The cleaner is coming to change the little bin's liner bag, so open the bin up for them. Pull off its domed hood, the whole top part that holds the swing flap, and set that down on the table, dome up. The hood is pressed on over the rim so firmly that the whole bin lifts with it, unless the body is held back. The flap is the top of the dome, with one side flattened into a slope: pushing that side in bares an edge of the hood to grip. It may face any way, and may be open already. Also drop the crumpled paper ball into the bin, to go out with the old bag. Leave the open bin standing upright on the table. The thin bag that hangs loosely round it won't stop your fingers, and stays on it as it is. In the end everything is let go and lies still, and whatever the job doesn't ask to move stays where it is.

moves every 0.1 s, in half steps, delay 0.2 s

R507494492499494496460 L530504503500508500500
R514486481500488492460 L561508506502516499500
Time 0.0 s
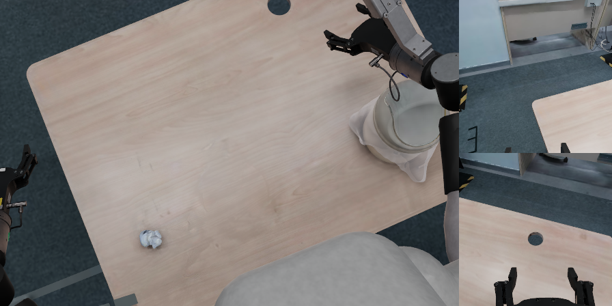C578 R550770365449559562576498565071e591729244 L402765303488557581599501514071e466728189

R514490488502490494472 L549508504501514498500
R516490482500488492491 L549508502501512498500
R520484475499484489500 L561508506502516501500
R527478473500482485500 L578512504501522498500
R522486482501488490500 L558508503501516498500
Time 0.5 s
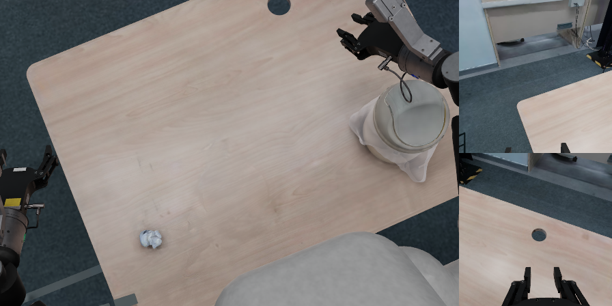C578 R552768362446561558571495571031e595728244 L411766304495556583600501505071e468728187

R520486481501486490500 L555506504500514500500
R521482473499482489500 L565508505501518498500
R527476473501482488500 L579510507502522499500
R520484481501488490500 L553508503502514499500
R518486480501486490500 L556510502501514498500e493496488
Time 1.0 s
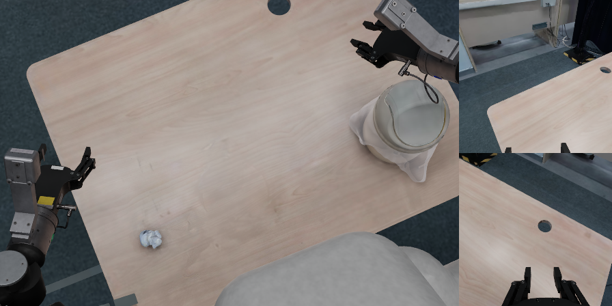C578 R556763356444567550559489580031e605724244 L428768305509556583599500489071e469727183

R520482475499482489500 L565510505501518498500e493496489
R527478473500482487500 L578512504500522500500
R520484481501488490500 L555508504500514500500
R518486480501486490500e544468500 L556508502501514498500
R520486475501482490500e553460503 L567508505502518499500
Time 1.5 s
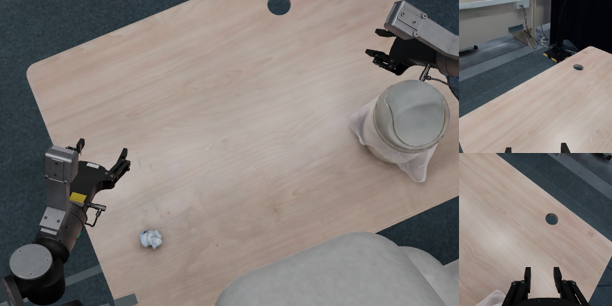C578 R562758350444572541545484588031e615718244 L445770306523554581596499473071e469726181

R528484471502480486500 L580512505502522499500
R519490477499486489500 L556510502501514498500
R517490478499486489500 L553510503501514498500
R520488475501482490500e546452505 L565510505501518498500
R524486474501480488500e555442506 L578512504501522498500
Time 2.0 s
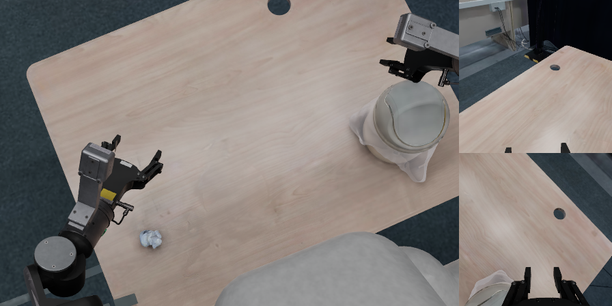C578 R566755344445576534530481593031e625711244 L460772307534553578592499460071e469726181

R523494478500486487500 L555506506500514500500
R519494477499486489500 L555506506501514498500
R521494473499484489500 L567508507502518499500
R524492474500482487500e540442506 L577510506502522499500
R518494480501486490500e539440508 L557508504501514498500
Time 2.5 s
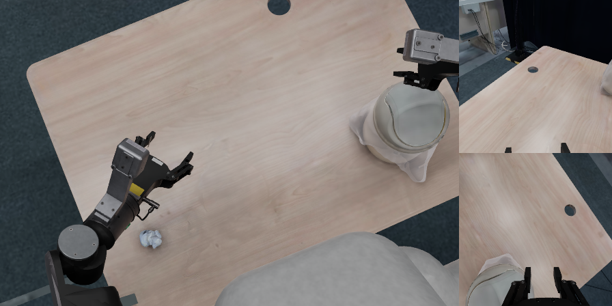C578 R570752338447581526515478596031e633701245 L475775308546552572585498447071e469727183

R521500477500484487500 L555506506501514498500
R521500471499482489500 L565508505502518499500
R523498471500480487500 L577508506502522499500
R516500480501488490500e524450505 L555508504501514498500
R516500480500486492500e525444505 L555506506501514498500
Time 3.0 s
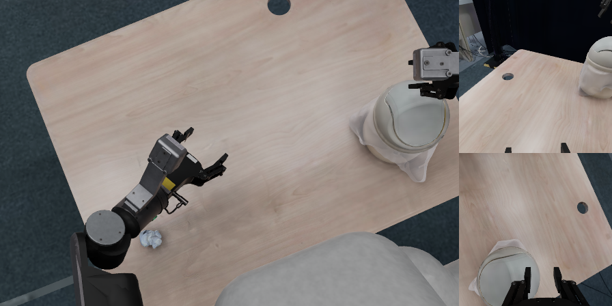C578 R575750332452585519498478597031e639691246 L491777309557551565576498435071e469728187

R524506468498480487500 L565510505502518499500e488504526
R526508468498480487500 L579508507502522499500e488504532
R516504480500488492500 L553508503500516500500
R516506480500488492500e514460502 L553506505500514500500
R519508472501482490500e515452505 L565508507502518499500
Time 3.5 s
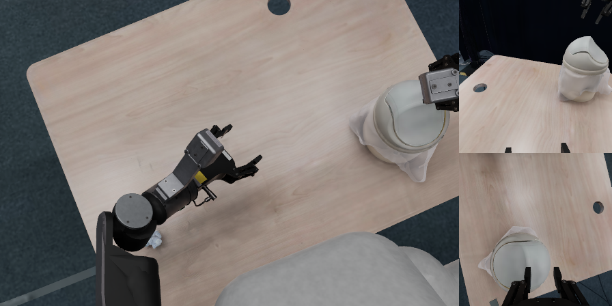C578 R579751327457589513484478596031e643683246 L506779310566549557566498425071e468729192

R525514466498480485500 L580508505503522497500
R518512476499486489500 L555506506502514499500
R515512477498486491500 L555506506500514500500e490500533
R520514475499482489500e507468504 L565508505500518500500e487500542
R523518471500480487500e508466502 L574510505502522501500
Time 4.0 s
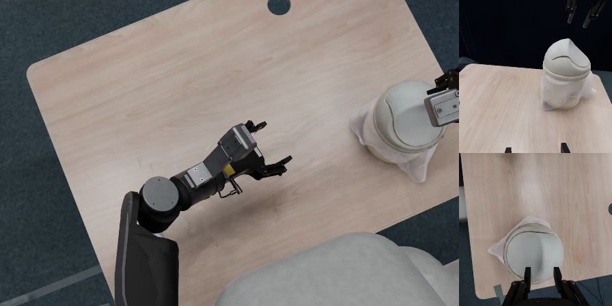C578 R584753321463592508470479593031e645676246 L520781311574548548555498416071e469730200

R518516476499486489500 L553508505502514499500
R516518475498486491500 L555506506502514499500
R518520476501484490500 L562510504501516498500
R518520474498484491500 L563506504501518498500e497494551
R513518477498488493500 L551506505500514500500e490492547
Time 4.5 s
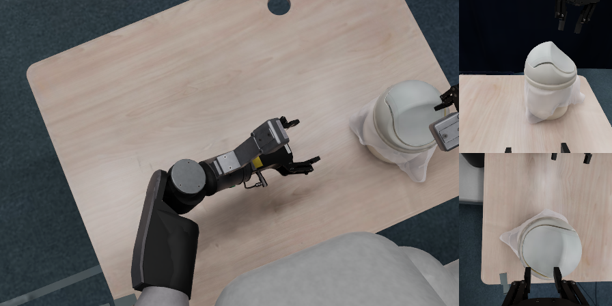C578 R589757315472596504454483587031e646672246 L536784312581547536542499409071e470730210

R511512484499492496500 L528506504501510502500
R506510487499494496500 L524504503502508501500
R505510489499494496500 L527502502502508499500
R505508491 L527502502500508500500
R504506493501496498500 L520502502e489494524
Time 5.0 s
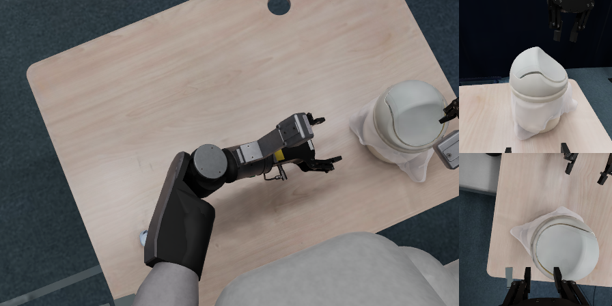C578 R592760311477597501446486583031e646670245 L546785313584546529532500405071e470728219

R504506493 L516502503500504500500e482492524
R502506492499496498500 L511508497501506502500
R502506492 L513506500
R504506493499496498500e499508496 L516502503500504500500
R504504495e498510493 L512500501e492494519
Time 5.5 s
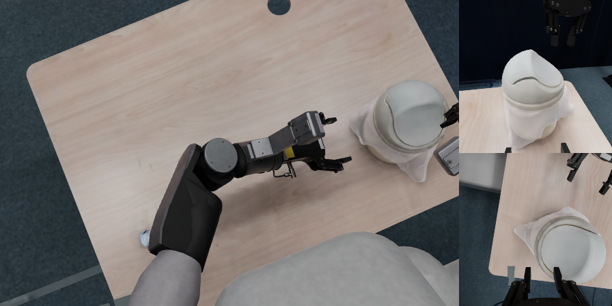C578 R593762310478598500443487581031e646670245 L551785313585546525528499404071e469727224

L504500501e488494513
L498504499
hold
hold
hold
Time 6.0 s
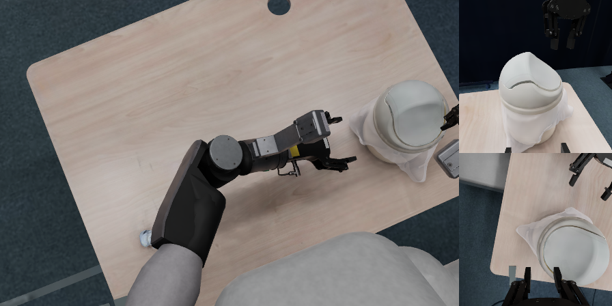C578 R593762309479598500442488580031e646671246 L553785313586545524527500404071e468726226

R498514501 L503502503
R498526501498498499500 L508504502
R495540503 L517506505
R494550507497498497500 L523506507502498501500
R493548504 L527506508e504494516
R493542504 L528506504e503494520
R494536500 L524510503500500500500
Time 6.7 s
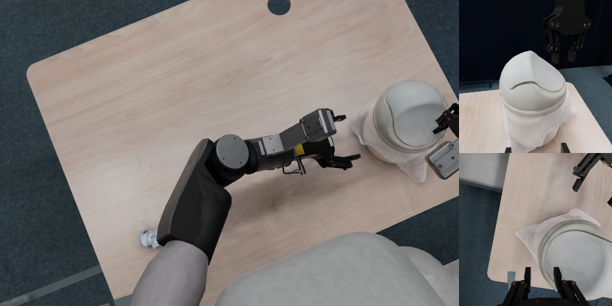C578 R592771310480598498441490580031e646670252 L556787314585546525528500404071e470726228

R496532499 L525506505
R498518499 L518502503
R498512501 L517502505502498501500
R495512503 L517506505e502494515
R498510501 L518504501e497492518
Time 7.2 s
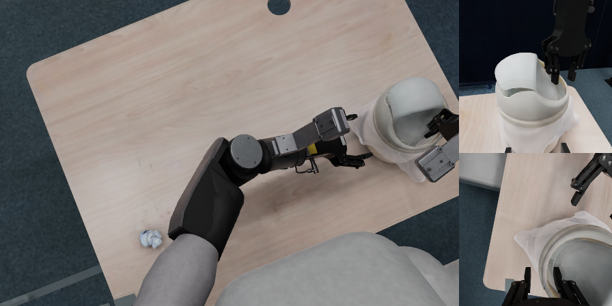C578 R591778310481598497440490580031e646669259 L561788315585545525529499404071e473725231

R499504502497500497469 L512506501
R499500502493500494469 L513504504
R499498504493498494481e494496527 L515502505
R499498504495498496490e496500520 L513500504
R499498504490500493491 L512502503500498500500
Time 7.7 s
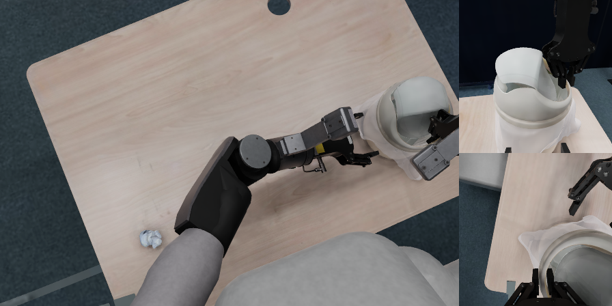C578 R591780309483598494440495580010e645667265 L565790316585546527530500405071e474724234

R499498504483500487491 L512502501
R502498507491498489491 L509502498e495496511
R506498508499496496491 L504502499e493496510
hold
hold
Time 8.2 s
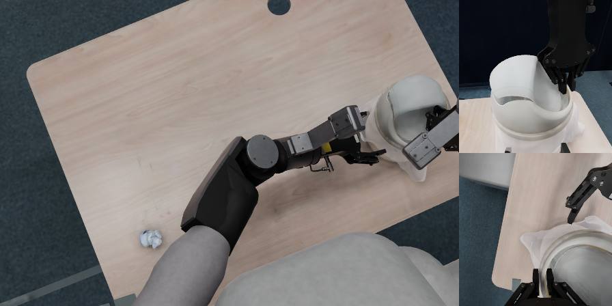C578 R591780310489598485440505580010e641662276 L567790317585545528531499405071e475723235

hold
hold
L506498502
L510500501
L512498501
L512500503
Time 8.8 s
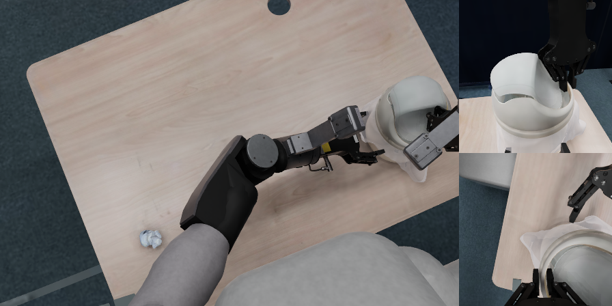C578 R591780310489598485440505580010e641663276 L567790317585546527531500405071e475723236

L512500503
L512498503
L512498503e499492516
L512498503e493486525
L512500501
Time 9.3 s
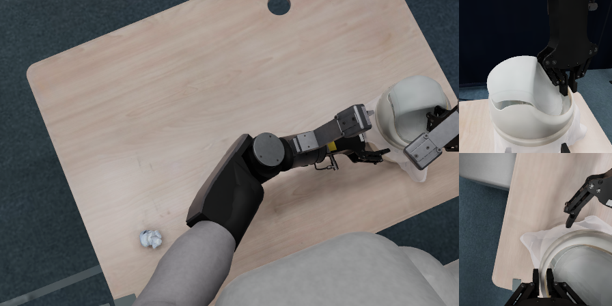C578 R591780310489598485440505580010e641663276 L570790317585546527531500405071e477722237

R500500500 L500500500500500500500
L500500500
hold
hold
L504500499
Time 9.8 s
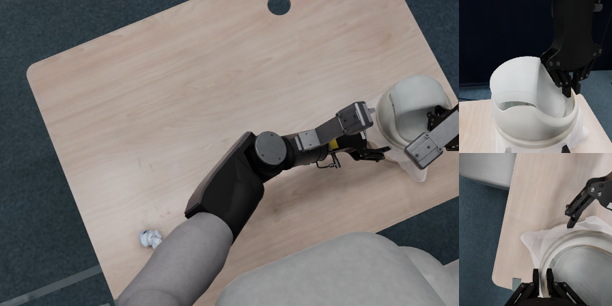C578 R591780310489598485440505580010e641663276 L570790319584545528532499405071e475720242

L509500498
R500500500502500501491 L509500497
R500500500505500504491 L509500497
R498498499510500507491 L507500496
R494498500514502510491 L506502495
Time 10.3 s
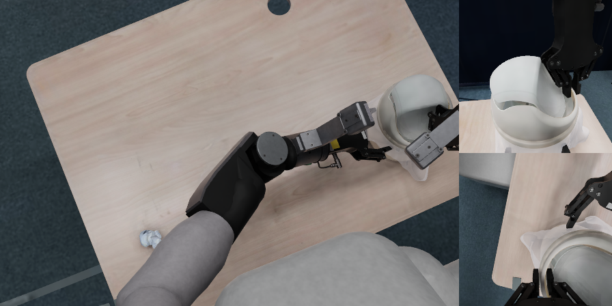C578 R592780310489598486440504580010e642664274 L571791319584545529533499406071e475719243

R492498500513502512491 L503502497
R495498496513500512491 L504500495
R494498498508500509491 L504500495
R495498496 L506500495
R496498499 L506500495
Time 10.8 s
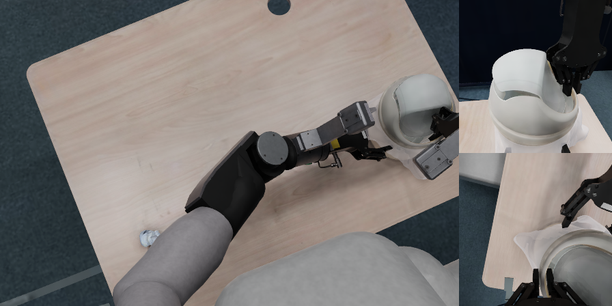C578 R592780311482598497440491580009e645670260 L571791319584545529533499406071e474718245

R496498499 L506500495
R496498499 L506500495
R496498499 L506500495
L506500495
L506500495
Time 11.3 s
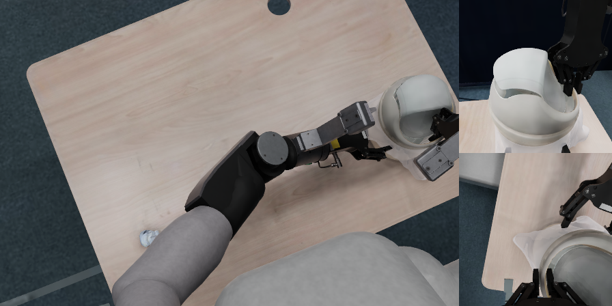C578 R591780311481598497440491580009e645671259 L571791319584546529533499406071e474717245

R498498499 L499500496
R498496499 L493500496
R500488500 L493498494
R502482499499500498491 L495496494
R504476499495502494491 L491496495
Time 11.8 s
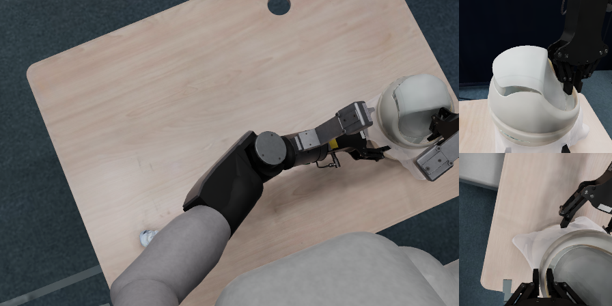C578 R590778310480598497440490579009e645671259 L570791319584545529532499405071e473717245

R506476502493502494491 L487498496
R505480504495502494491 L487498496
R505488504 L493498496
R505490504497500497491 L494498498
R506488502495500494491e500486515 L492498498
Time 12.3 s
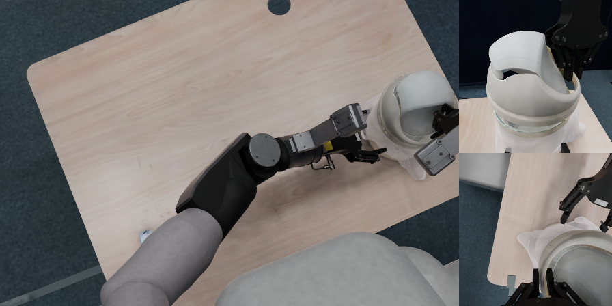C578 R590773310483598494440494580009e645670258 L568790318585545528532499405071e470718244

R507486504495500494491 L488496497
R508486500495500494491 L488496497
R508488500497502495491 L488496499
R506494502 L494498500
R504500501e500490508
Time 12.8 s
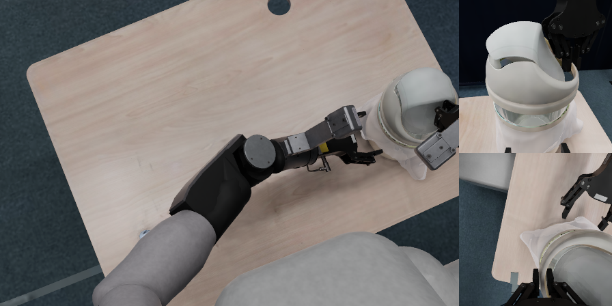C578 R590770310485598490440498580009e645669260 L566790317585545528532499405071e467718243

R506502500e500490508
R508502500
R506502500
R506502500
R506502500
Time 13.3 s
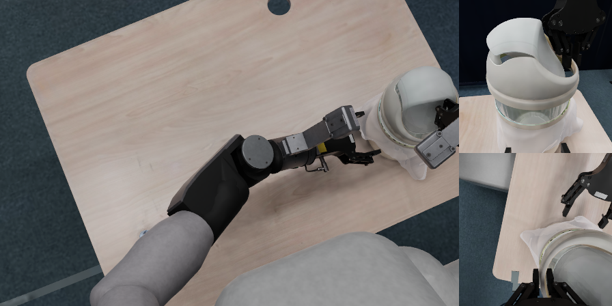C578 R590769310485598490440499580009e645669260 L565790317585545528532499405071e467718243

R506502502
R506502502
R506502500
R506502500
R506502502
R506502502
R506502500
R506502500
R506502502
R506504502
R508504500
R508502500
R508502500
R506502500
R506504500
R506504500
R508502500
R508502500
R506502500e499524489
R506504500e495550474
R500502506e491566466
R497500510e487568467
R497500510e482568468
R498500506e486550477
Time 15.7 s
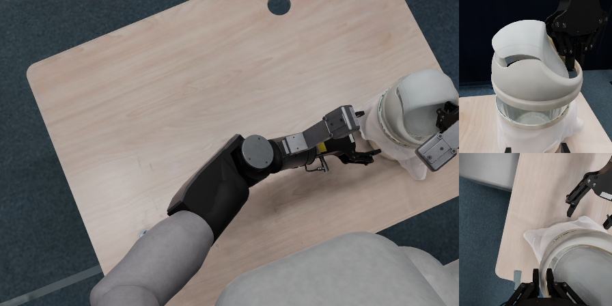C578 R591769309487599489439500579009e645676256 L565790317585545528532499405071e467718243

R498500506
R503502503
R506502502
R506502500
R506502500
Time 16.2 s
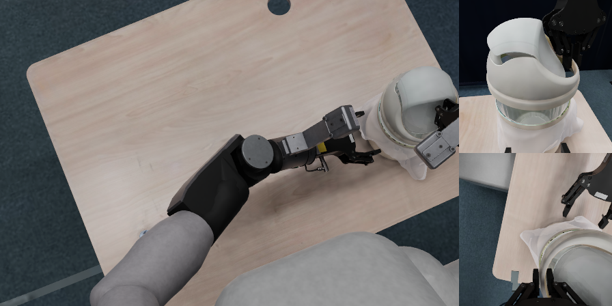C578 R590769310486598490440499580009e642684252 L565790317585545528532499405071e467718243

R506502500
R506502502
R506502502
R504502501
R504502501
R504502501
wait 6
R488500513505502504491 L471498491499496502500
R473500527510502507491 L442494483497492503500
R461498539514504508491e506476529 L423498477496490505500
R456498541514506508491e509464538 L425496478496490505500
R462498537513504506491 L428494476496490505500
R473502521507504504491 L448496485499492504500
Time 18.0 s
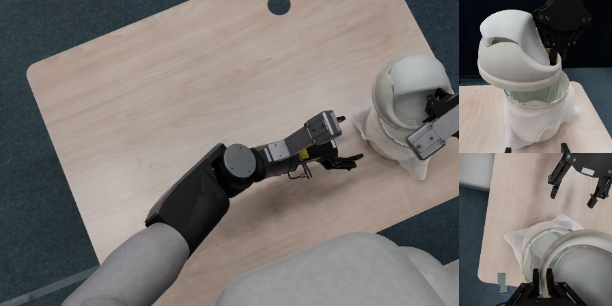C578 R585769317481598499443490582009e642683255 L554789314582548531537498407071e455719238

R467498528507506506491e500480535 L449496483497492503500
R459498538507508506491e499472552 L440496478497492503500
R462500543507508504491 L426498476496490505500
R472500531505506504491 L447500482496492505500
R469500533501508502491 L449498481499494504500e470496460
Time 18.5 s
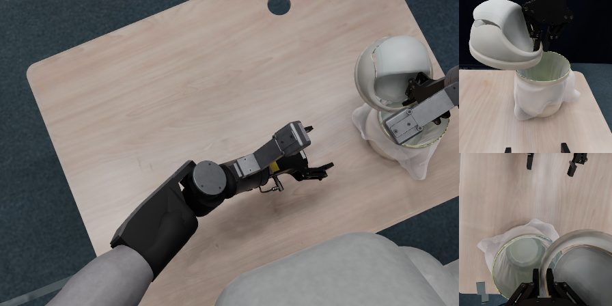C578 R576769325477597507449482584009e642678264 L539788309577552536544497410071e442717229

R461502539499512502491 L440496478499492504500e467494450
R454498551501512502491 L427500472494490505500
R461494541503508505491 L449500481497492503500
R462498537501510504491 L449500481499492504500
R464508535498514501491 L441500472496492505500
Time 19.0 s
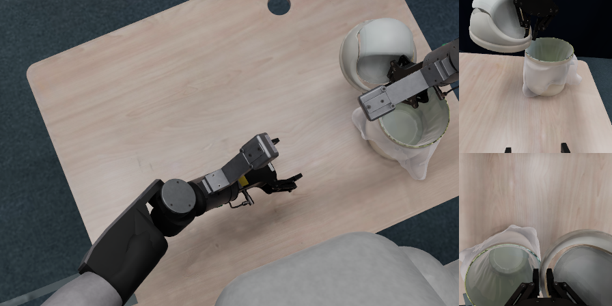C578 R569770333476597509457481588009e638683272 L525787304573556540550497413071e433715218

R453512538497514503491 L428502468496490507500
R464506531497510503491e472522529 L448500478499492504500
R470514524495512503491e477516529 L451502475497492503500
R479526527496514501491 L442502470496492505500
R472536523493514502491 L429504464496490507500
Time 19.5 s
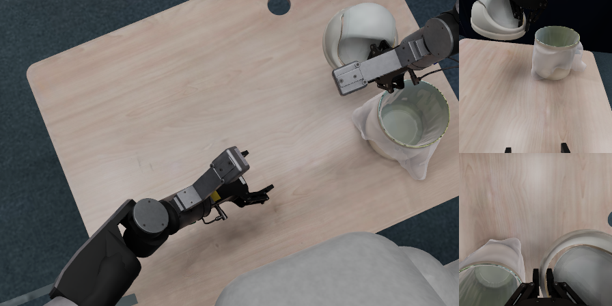C578 R561772340476597509466483593009e632692277 L512787299568559543555497417071e426711211

R477526514494510500491 L449502474497492503500e485486458
R482532511494510500491 L452504473497494503500e489486459
R485544510492514500491e473516521 L445504467497492503500
R485556508490516499491e468518524 L432506461496490507500
R489536509494510500491 L452504471496492505500
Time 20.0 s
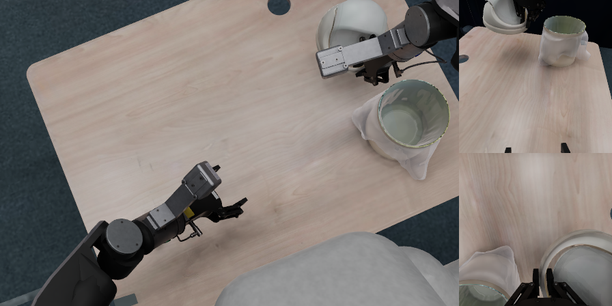C578 R558781345478597506478489597009e624700282 L498787291563563546561497421071e420705200

R487536509494510500491 L455504470497492503500
R488546507492512500491 L446506463497492503500
R486556504490514499491 L433508457496490507500
R488540505494510500491 L453506469498492506500
R488534505496506501491e476506516 L455504468499494504500
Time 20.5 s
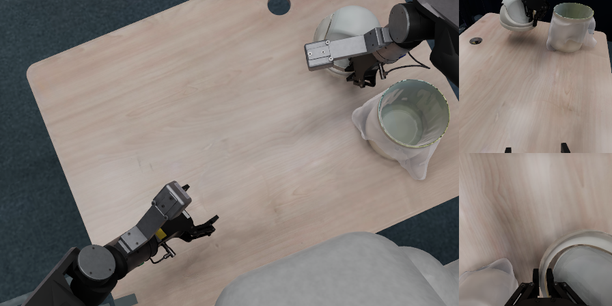C578 R556793346480598501489497599009e617704285 L484789283556567548567497426071e416698192

R490536505494508500491e476506516 L447506461497492503500
R493540504494508498491 L434510455496490507500
R491528503496506499491 L455508468496494505500
R492524500 L456506466497494503500
R493522502498502501491 L451506462497492503500e498474472
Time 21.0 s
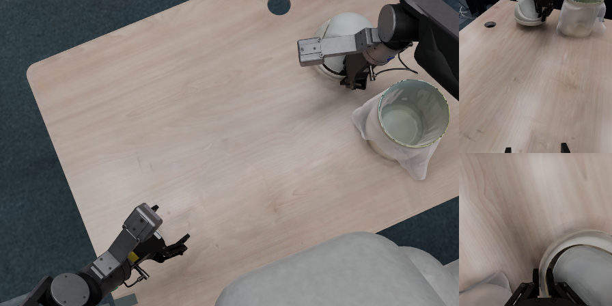C578 R555802347481598497496502600009e610707288 L471790274550570551572498431071e412689186

R494522500 L447510459496492505500e498474472
R494518500 L460508467497494503500
R494510500 L471506477497496503500
R496508499 L474506484499496504500
R496506501 L477504485499496502500
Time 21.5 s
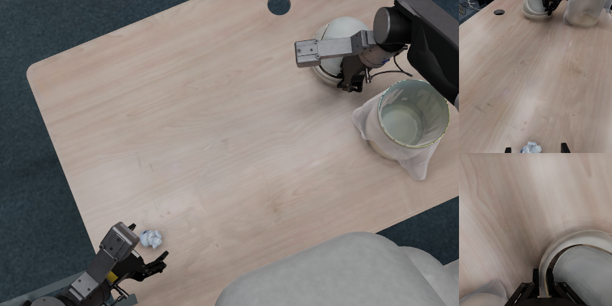C578 R554807348481598496498504600009e607709288 L462791267546572551575498434071e411684181

R496506499 L478504483499496502500
R494504500 L479506485
R496504501e500494508 L483506487497498503500
R496504501e500494508 L485506487
R502504501 L487502488499498502500
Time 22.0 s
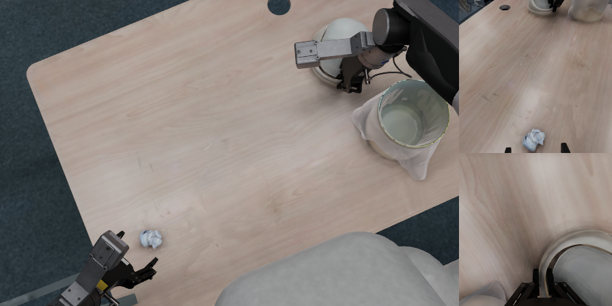C578 R554809348481598496498504600009e606710289 L457791264544573553577500436071e411681180

L487502488
R498502499 L490504491498498501500
L493504494
L497502497
hold
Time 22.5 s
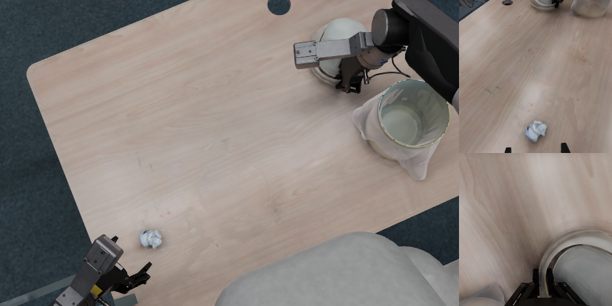C578 R554809348481598496497503600009e606709289 L454792261542574552578500438071e411680179

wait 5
R499502498500502500517 L507516506
R499502498500502500517 L512532514
R501500498500500500514 L522550525502498499500
L524560530
L520544523
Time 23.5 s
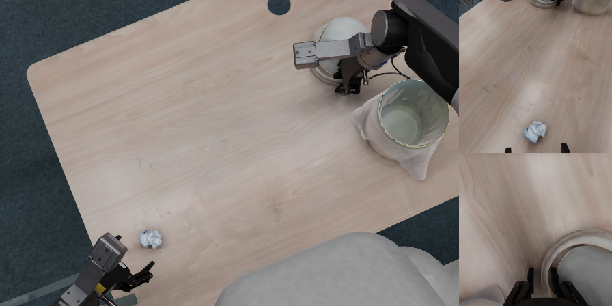C578 R554809348481598496498503600022e606709289 L455795262542575552578500438071e411683180

R502482501504500499500 L517536522
R502464499506500500500 L516540524
R506444500510500501500 L517536520
R512432501513500500500 L512524514
R512440501510500501500 L505514510
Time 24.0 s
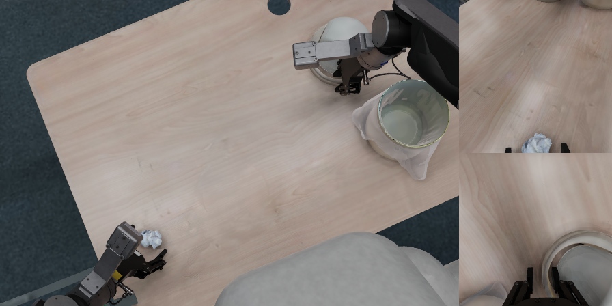C578 R553805347481598499498501600025e609707288 L460807268541574553579500438071e416695184

R521442508505500504500 L503506505500500500460
R533440516503502505500 L501502502500500500460
R535438521505502504500 L500502500500500500460
R543446525502500507500 L500502500500502500461
R546456526497500510500 L500502500500502500467
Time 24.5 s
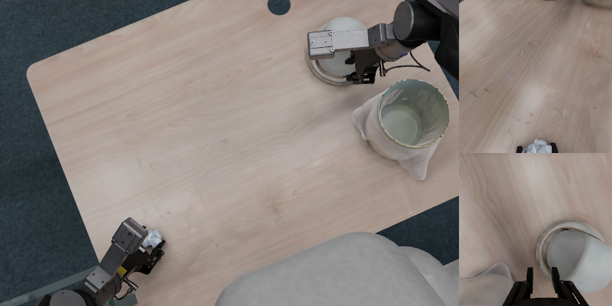C578 R557790349477597505499495600025e619701286 L461809270541574553579500439037e418698186

R551464532498502508500 L502500501500500500467
R541472525498502506500 L502500501500500500467
R526480518
R523484515499502504500
R518484516
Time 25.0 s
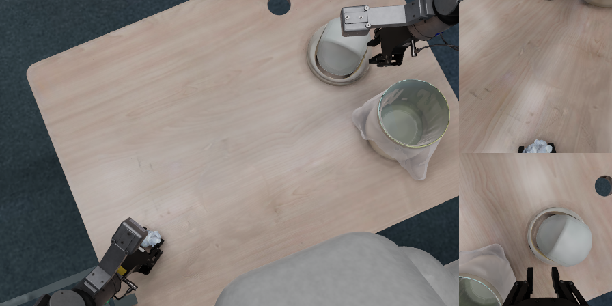C578 R566781354471596503498497600025e625695286 L461810270542574553579500438034e418698186

R522486517501502502500e508478509
R515486513501500504500e508478509
R519490512
R517490513499500502500
R514490510
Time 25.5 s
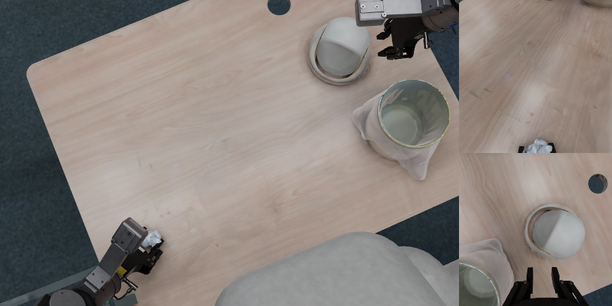C578 R569778356467594502499497600025e626692286 L461810270542574553579500438034e418698186

R513488512499502502500
R508490509
R506494508
R503496505
R503496505e503490505
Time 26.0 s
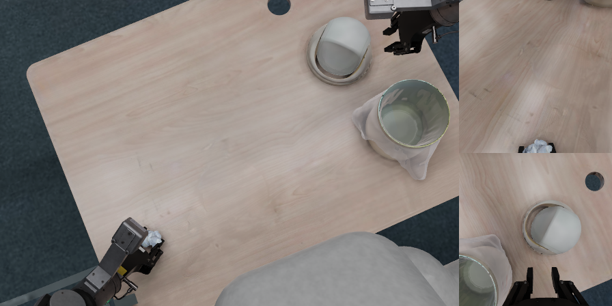C578 R572777358465594501499498600025e626691287 L461810270542574553579500438034e418698186

R501496502e503490505
R505496504
R503496503
R501498502
R501498502
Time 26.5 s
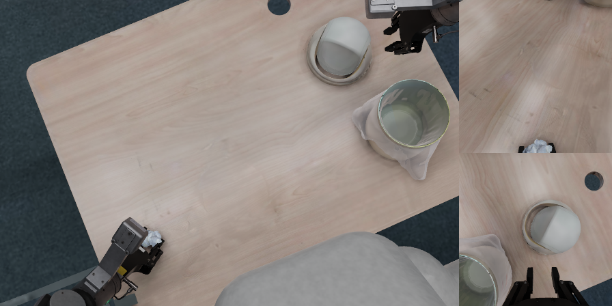C578 R572776358465594501499498600025e627690287 L461810270542574553579500438034e418698186

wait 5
L508482507
L516464515501502498490
L538444534505506497490
L552434549506506495490
L562442552506506493490
L559458549506506495490
L558468544505506497490
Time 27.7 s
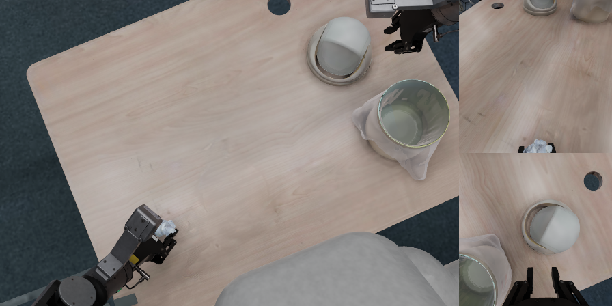C578 R572776358465594501499498600025e627690287 L470800276545572552576499435034e416697187

L538476532505504497490
L538478532505504497490
L548478535503504497490
L565470542506506495490e522532517
L543478530506504495490e518524510
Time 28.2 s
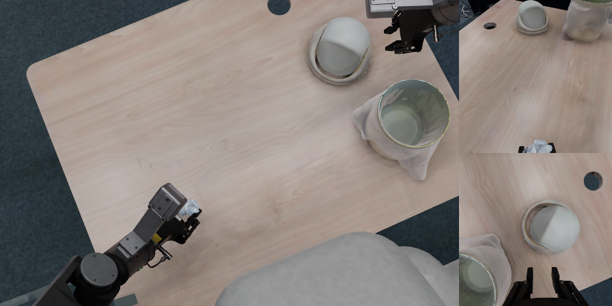C578 R572776358465594501499498600025e627690287 L482794284549570552573499432034e418701191

L543478530504502495490
L549480531503504497490
L563472542506506495490
L543480530503504497490
L544480528503504497490
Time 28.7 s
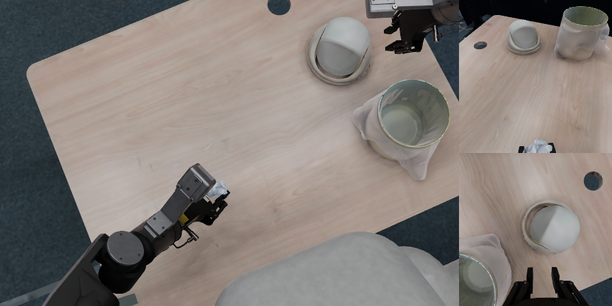C578 R572776358465594501499498600025e627690287 L495788292554566552570499429034e423707196

L554480529503506497490
L567476534504506495490
L545484526503504497490e526524518
L543486525503504497490e526522516
L550486527503504497490
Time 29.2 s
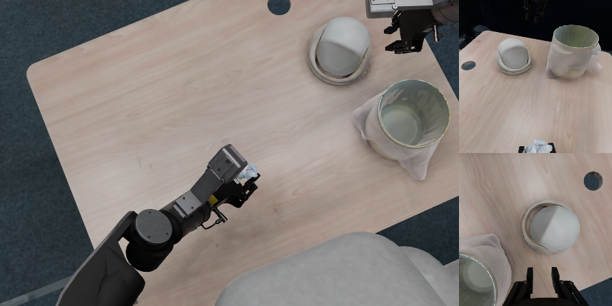C578 R572776358465594501499498600025e627690287 L509783299559563551566498425034e428713202

L566480530504506495490
L546484522
L546486522503504497490
L555488525505504497490
L569482529506506495490
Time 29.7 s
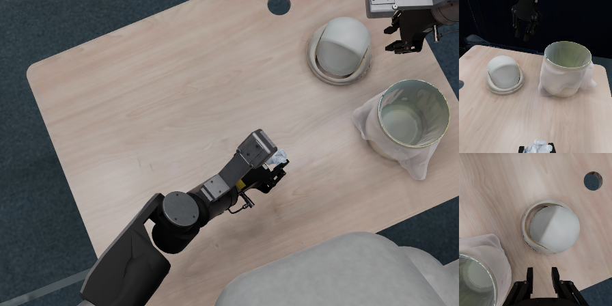C578 R572776358465594501499498600025e627690287 L521779304562560550564498423034e434717208

L546488520
L544488519502504499490
L556490521502504499490
L570484525504506495490e550518527
L547490518e537514517
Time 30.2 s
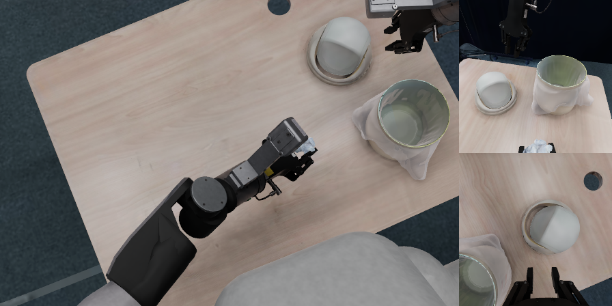C578 R572776358465594501499498600025e627690287 L535776310566557549560499420034e441721215

L547490518501502496490
L557490519503504497490
L571486521505506497490
L547492516
L547494518503502497490
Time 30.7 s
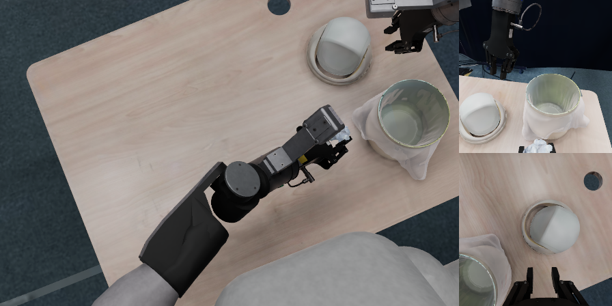C578 R572776358465594501499498600025e627690287 L548773314570554547557499418034e450724221

L556498521501504496490
L572496524
L549496517502502499490
L545502516
L546514520
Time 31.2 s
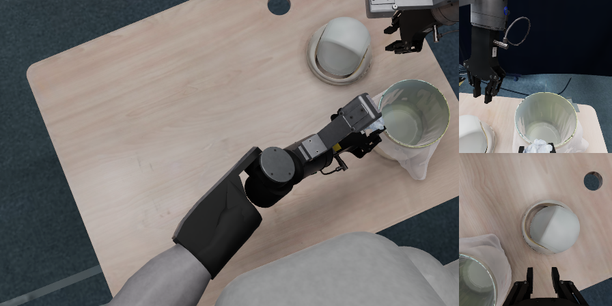C578 R572776358465594501499498600025e627690287 L563772318573552545553499415033e461724229

L551510519
L539508516500502500490
L530508513
L524508511
L519508508
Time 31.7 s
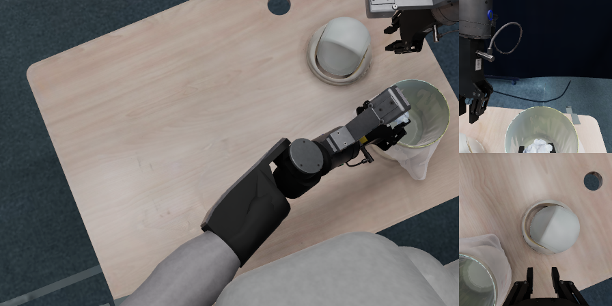C578 R572776358465594501499498600025e627690287 L576773322574551545552499415033e472723234

L515508506
L512506508
L512506508e506490516
L510506507e505490518
L510506507
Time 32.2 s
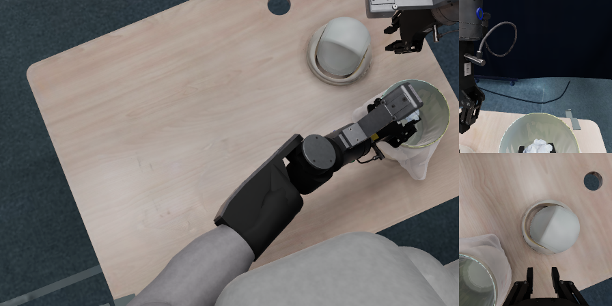C578 R572776358465594501499498600025e627690287 L580775323574551544552499415033e476722237

L507504506
L496506507505502506490
L494504505e501502496
L497502503e503506490
hold
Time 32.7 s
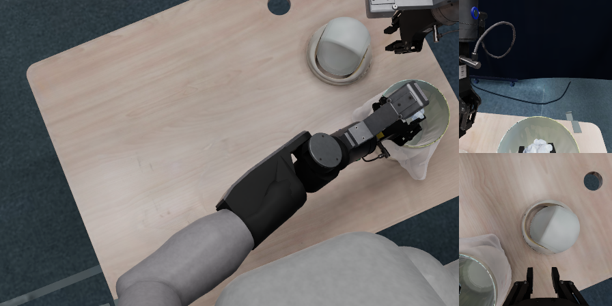C578 R572776358465594501499498600025e627690287 L582775324574551545552500415033e475718244

hold
L497500503e502506492
L497500503e505508489
hold
hold
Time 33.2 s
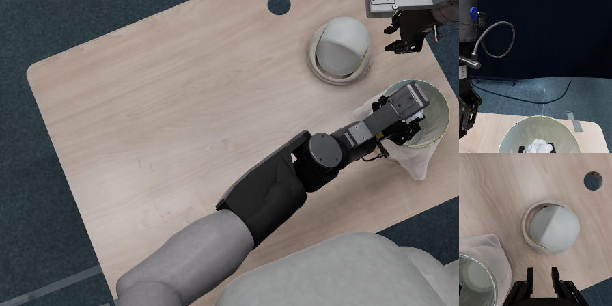C578 R572776358465594501499498600025e627690287 L582776324573551545552500415033e475718244

hold
hold
hold
L499500502501500498526
L499500502501500498526
L498502501500500500522
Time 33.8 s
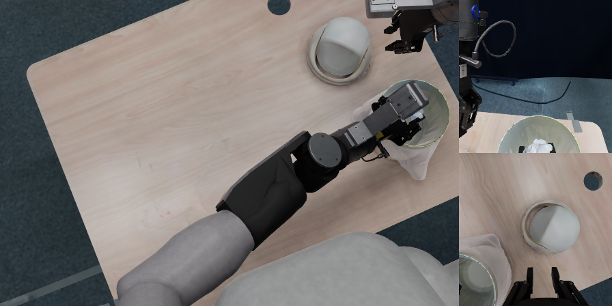C578 R572776358465594501499498600025e627690287 L582776324573551545552499415033e475718244

L498502499499500502506
hold
hold
hold
L488488499
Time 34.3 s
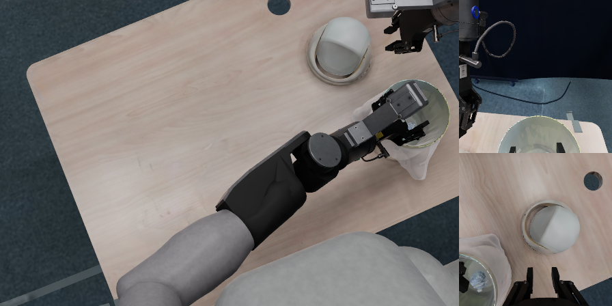C578 R572776358465594501499498600025e627690287 L582776324574551545552499415058e474718244

L476476497
L454466495
L440462493
L447470495
L450478493
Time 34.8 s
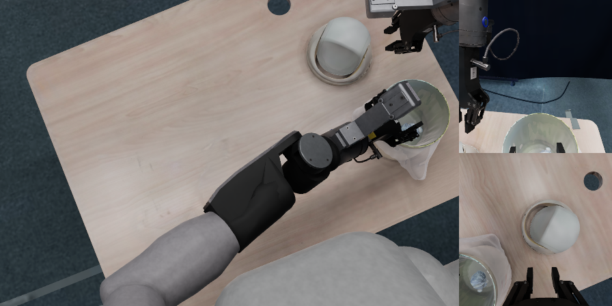C578 R572776358465594501499498600025e627690287 L578772323574551544552499414058e469718243

L448484491
L448488493
L460490494
L470492495
L476494497
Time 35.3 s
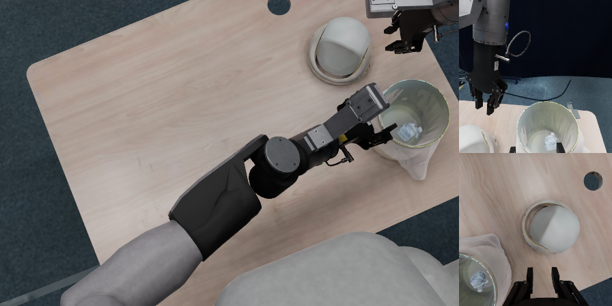C578 R572776358465594501499498600025e627690287 L565766321574551545552500415058e455718239

L478494498
L482496499
L484496499
L484496497
L482496497
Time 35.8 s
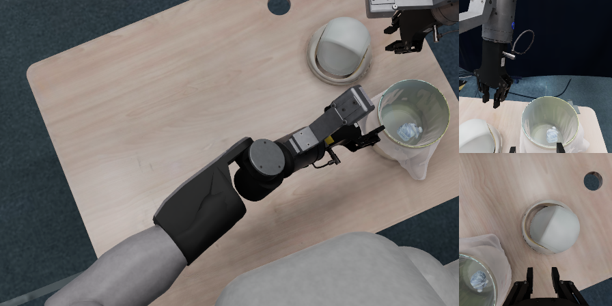C578 R572776358465594501499498600025e627690287 L560765320574551545552500415058e451717237

L486498498
L491498502
L498498501
hold
hold
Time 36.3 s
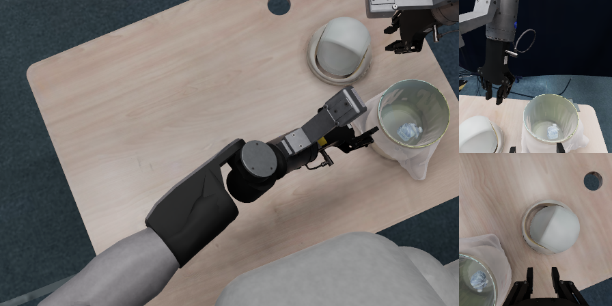C578 R572776358465594501499498600025e627690287 L557764319574551545552500415058e448717236

hold
hold
hold
hold
hold
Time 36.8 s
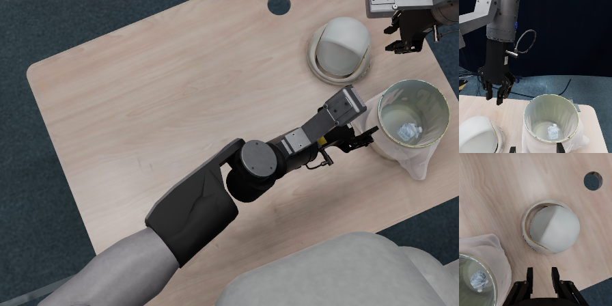C578 R572776358465594501499498600025e627690287 L557764319574551545552500415058e448717236

hold
hold
hold
hold
hold
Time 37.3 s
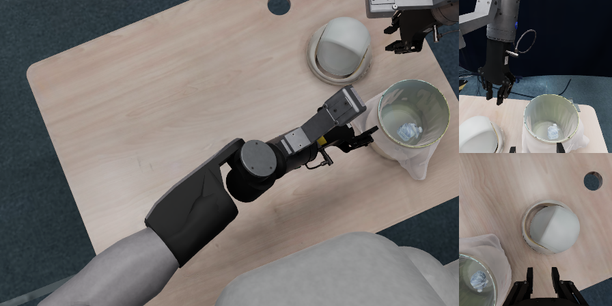C578 R572776358465594501499498600025e627690287 L557764319574551545552500415058e448717236

done
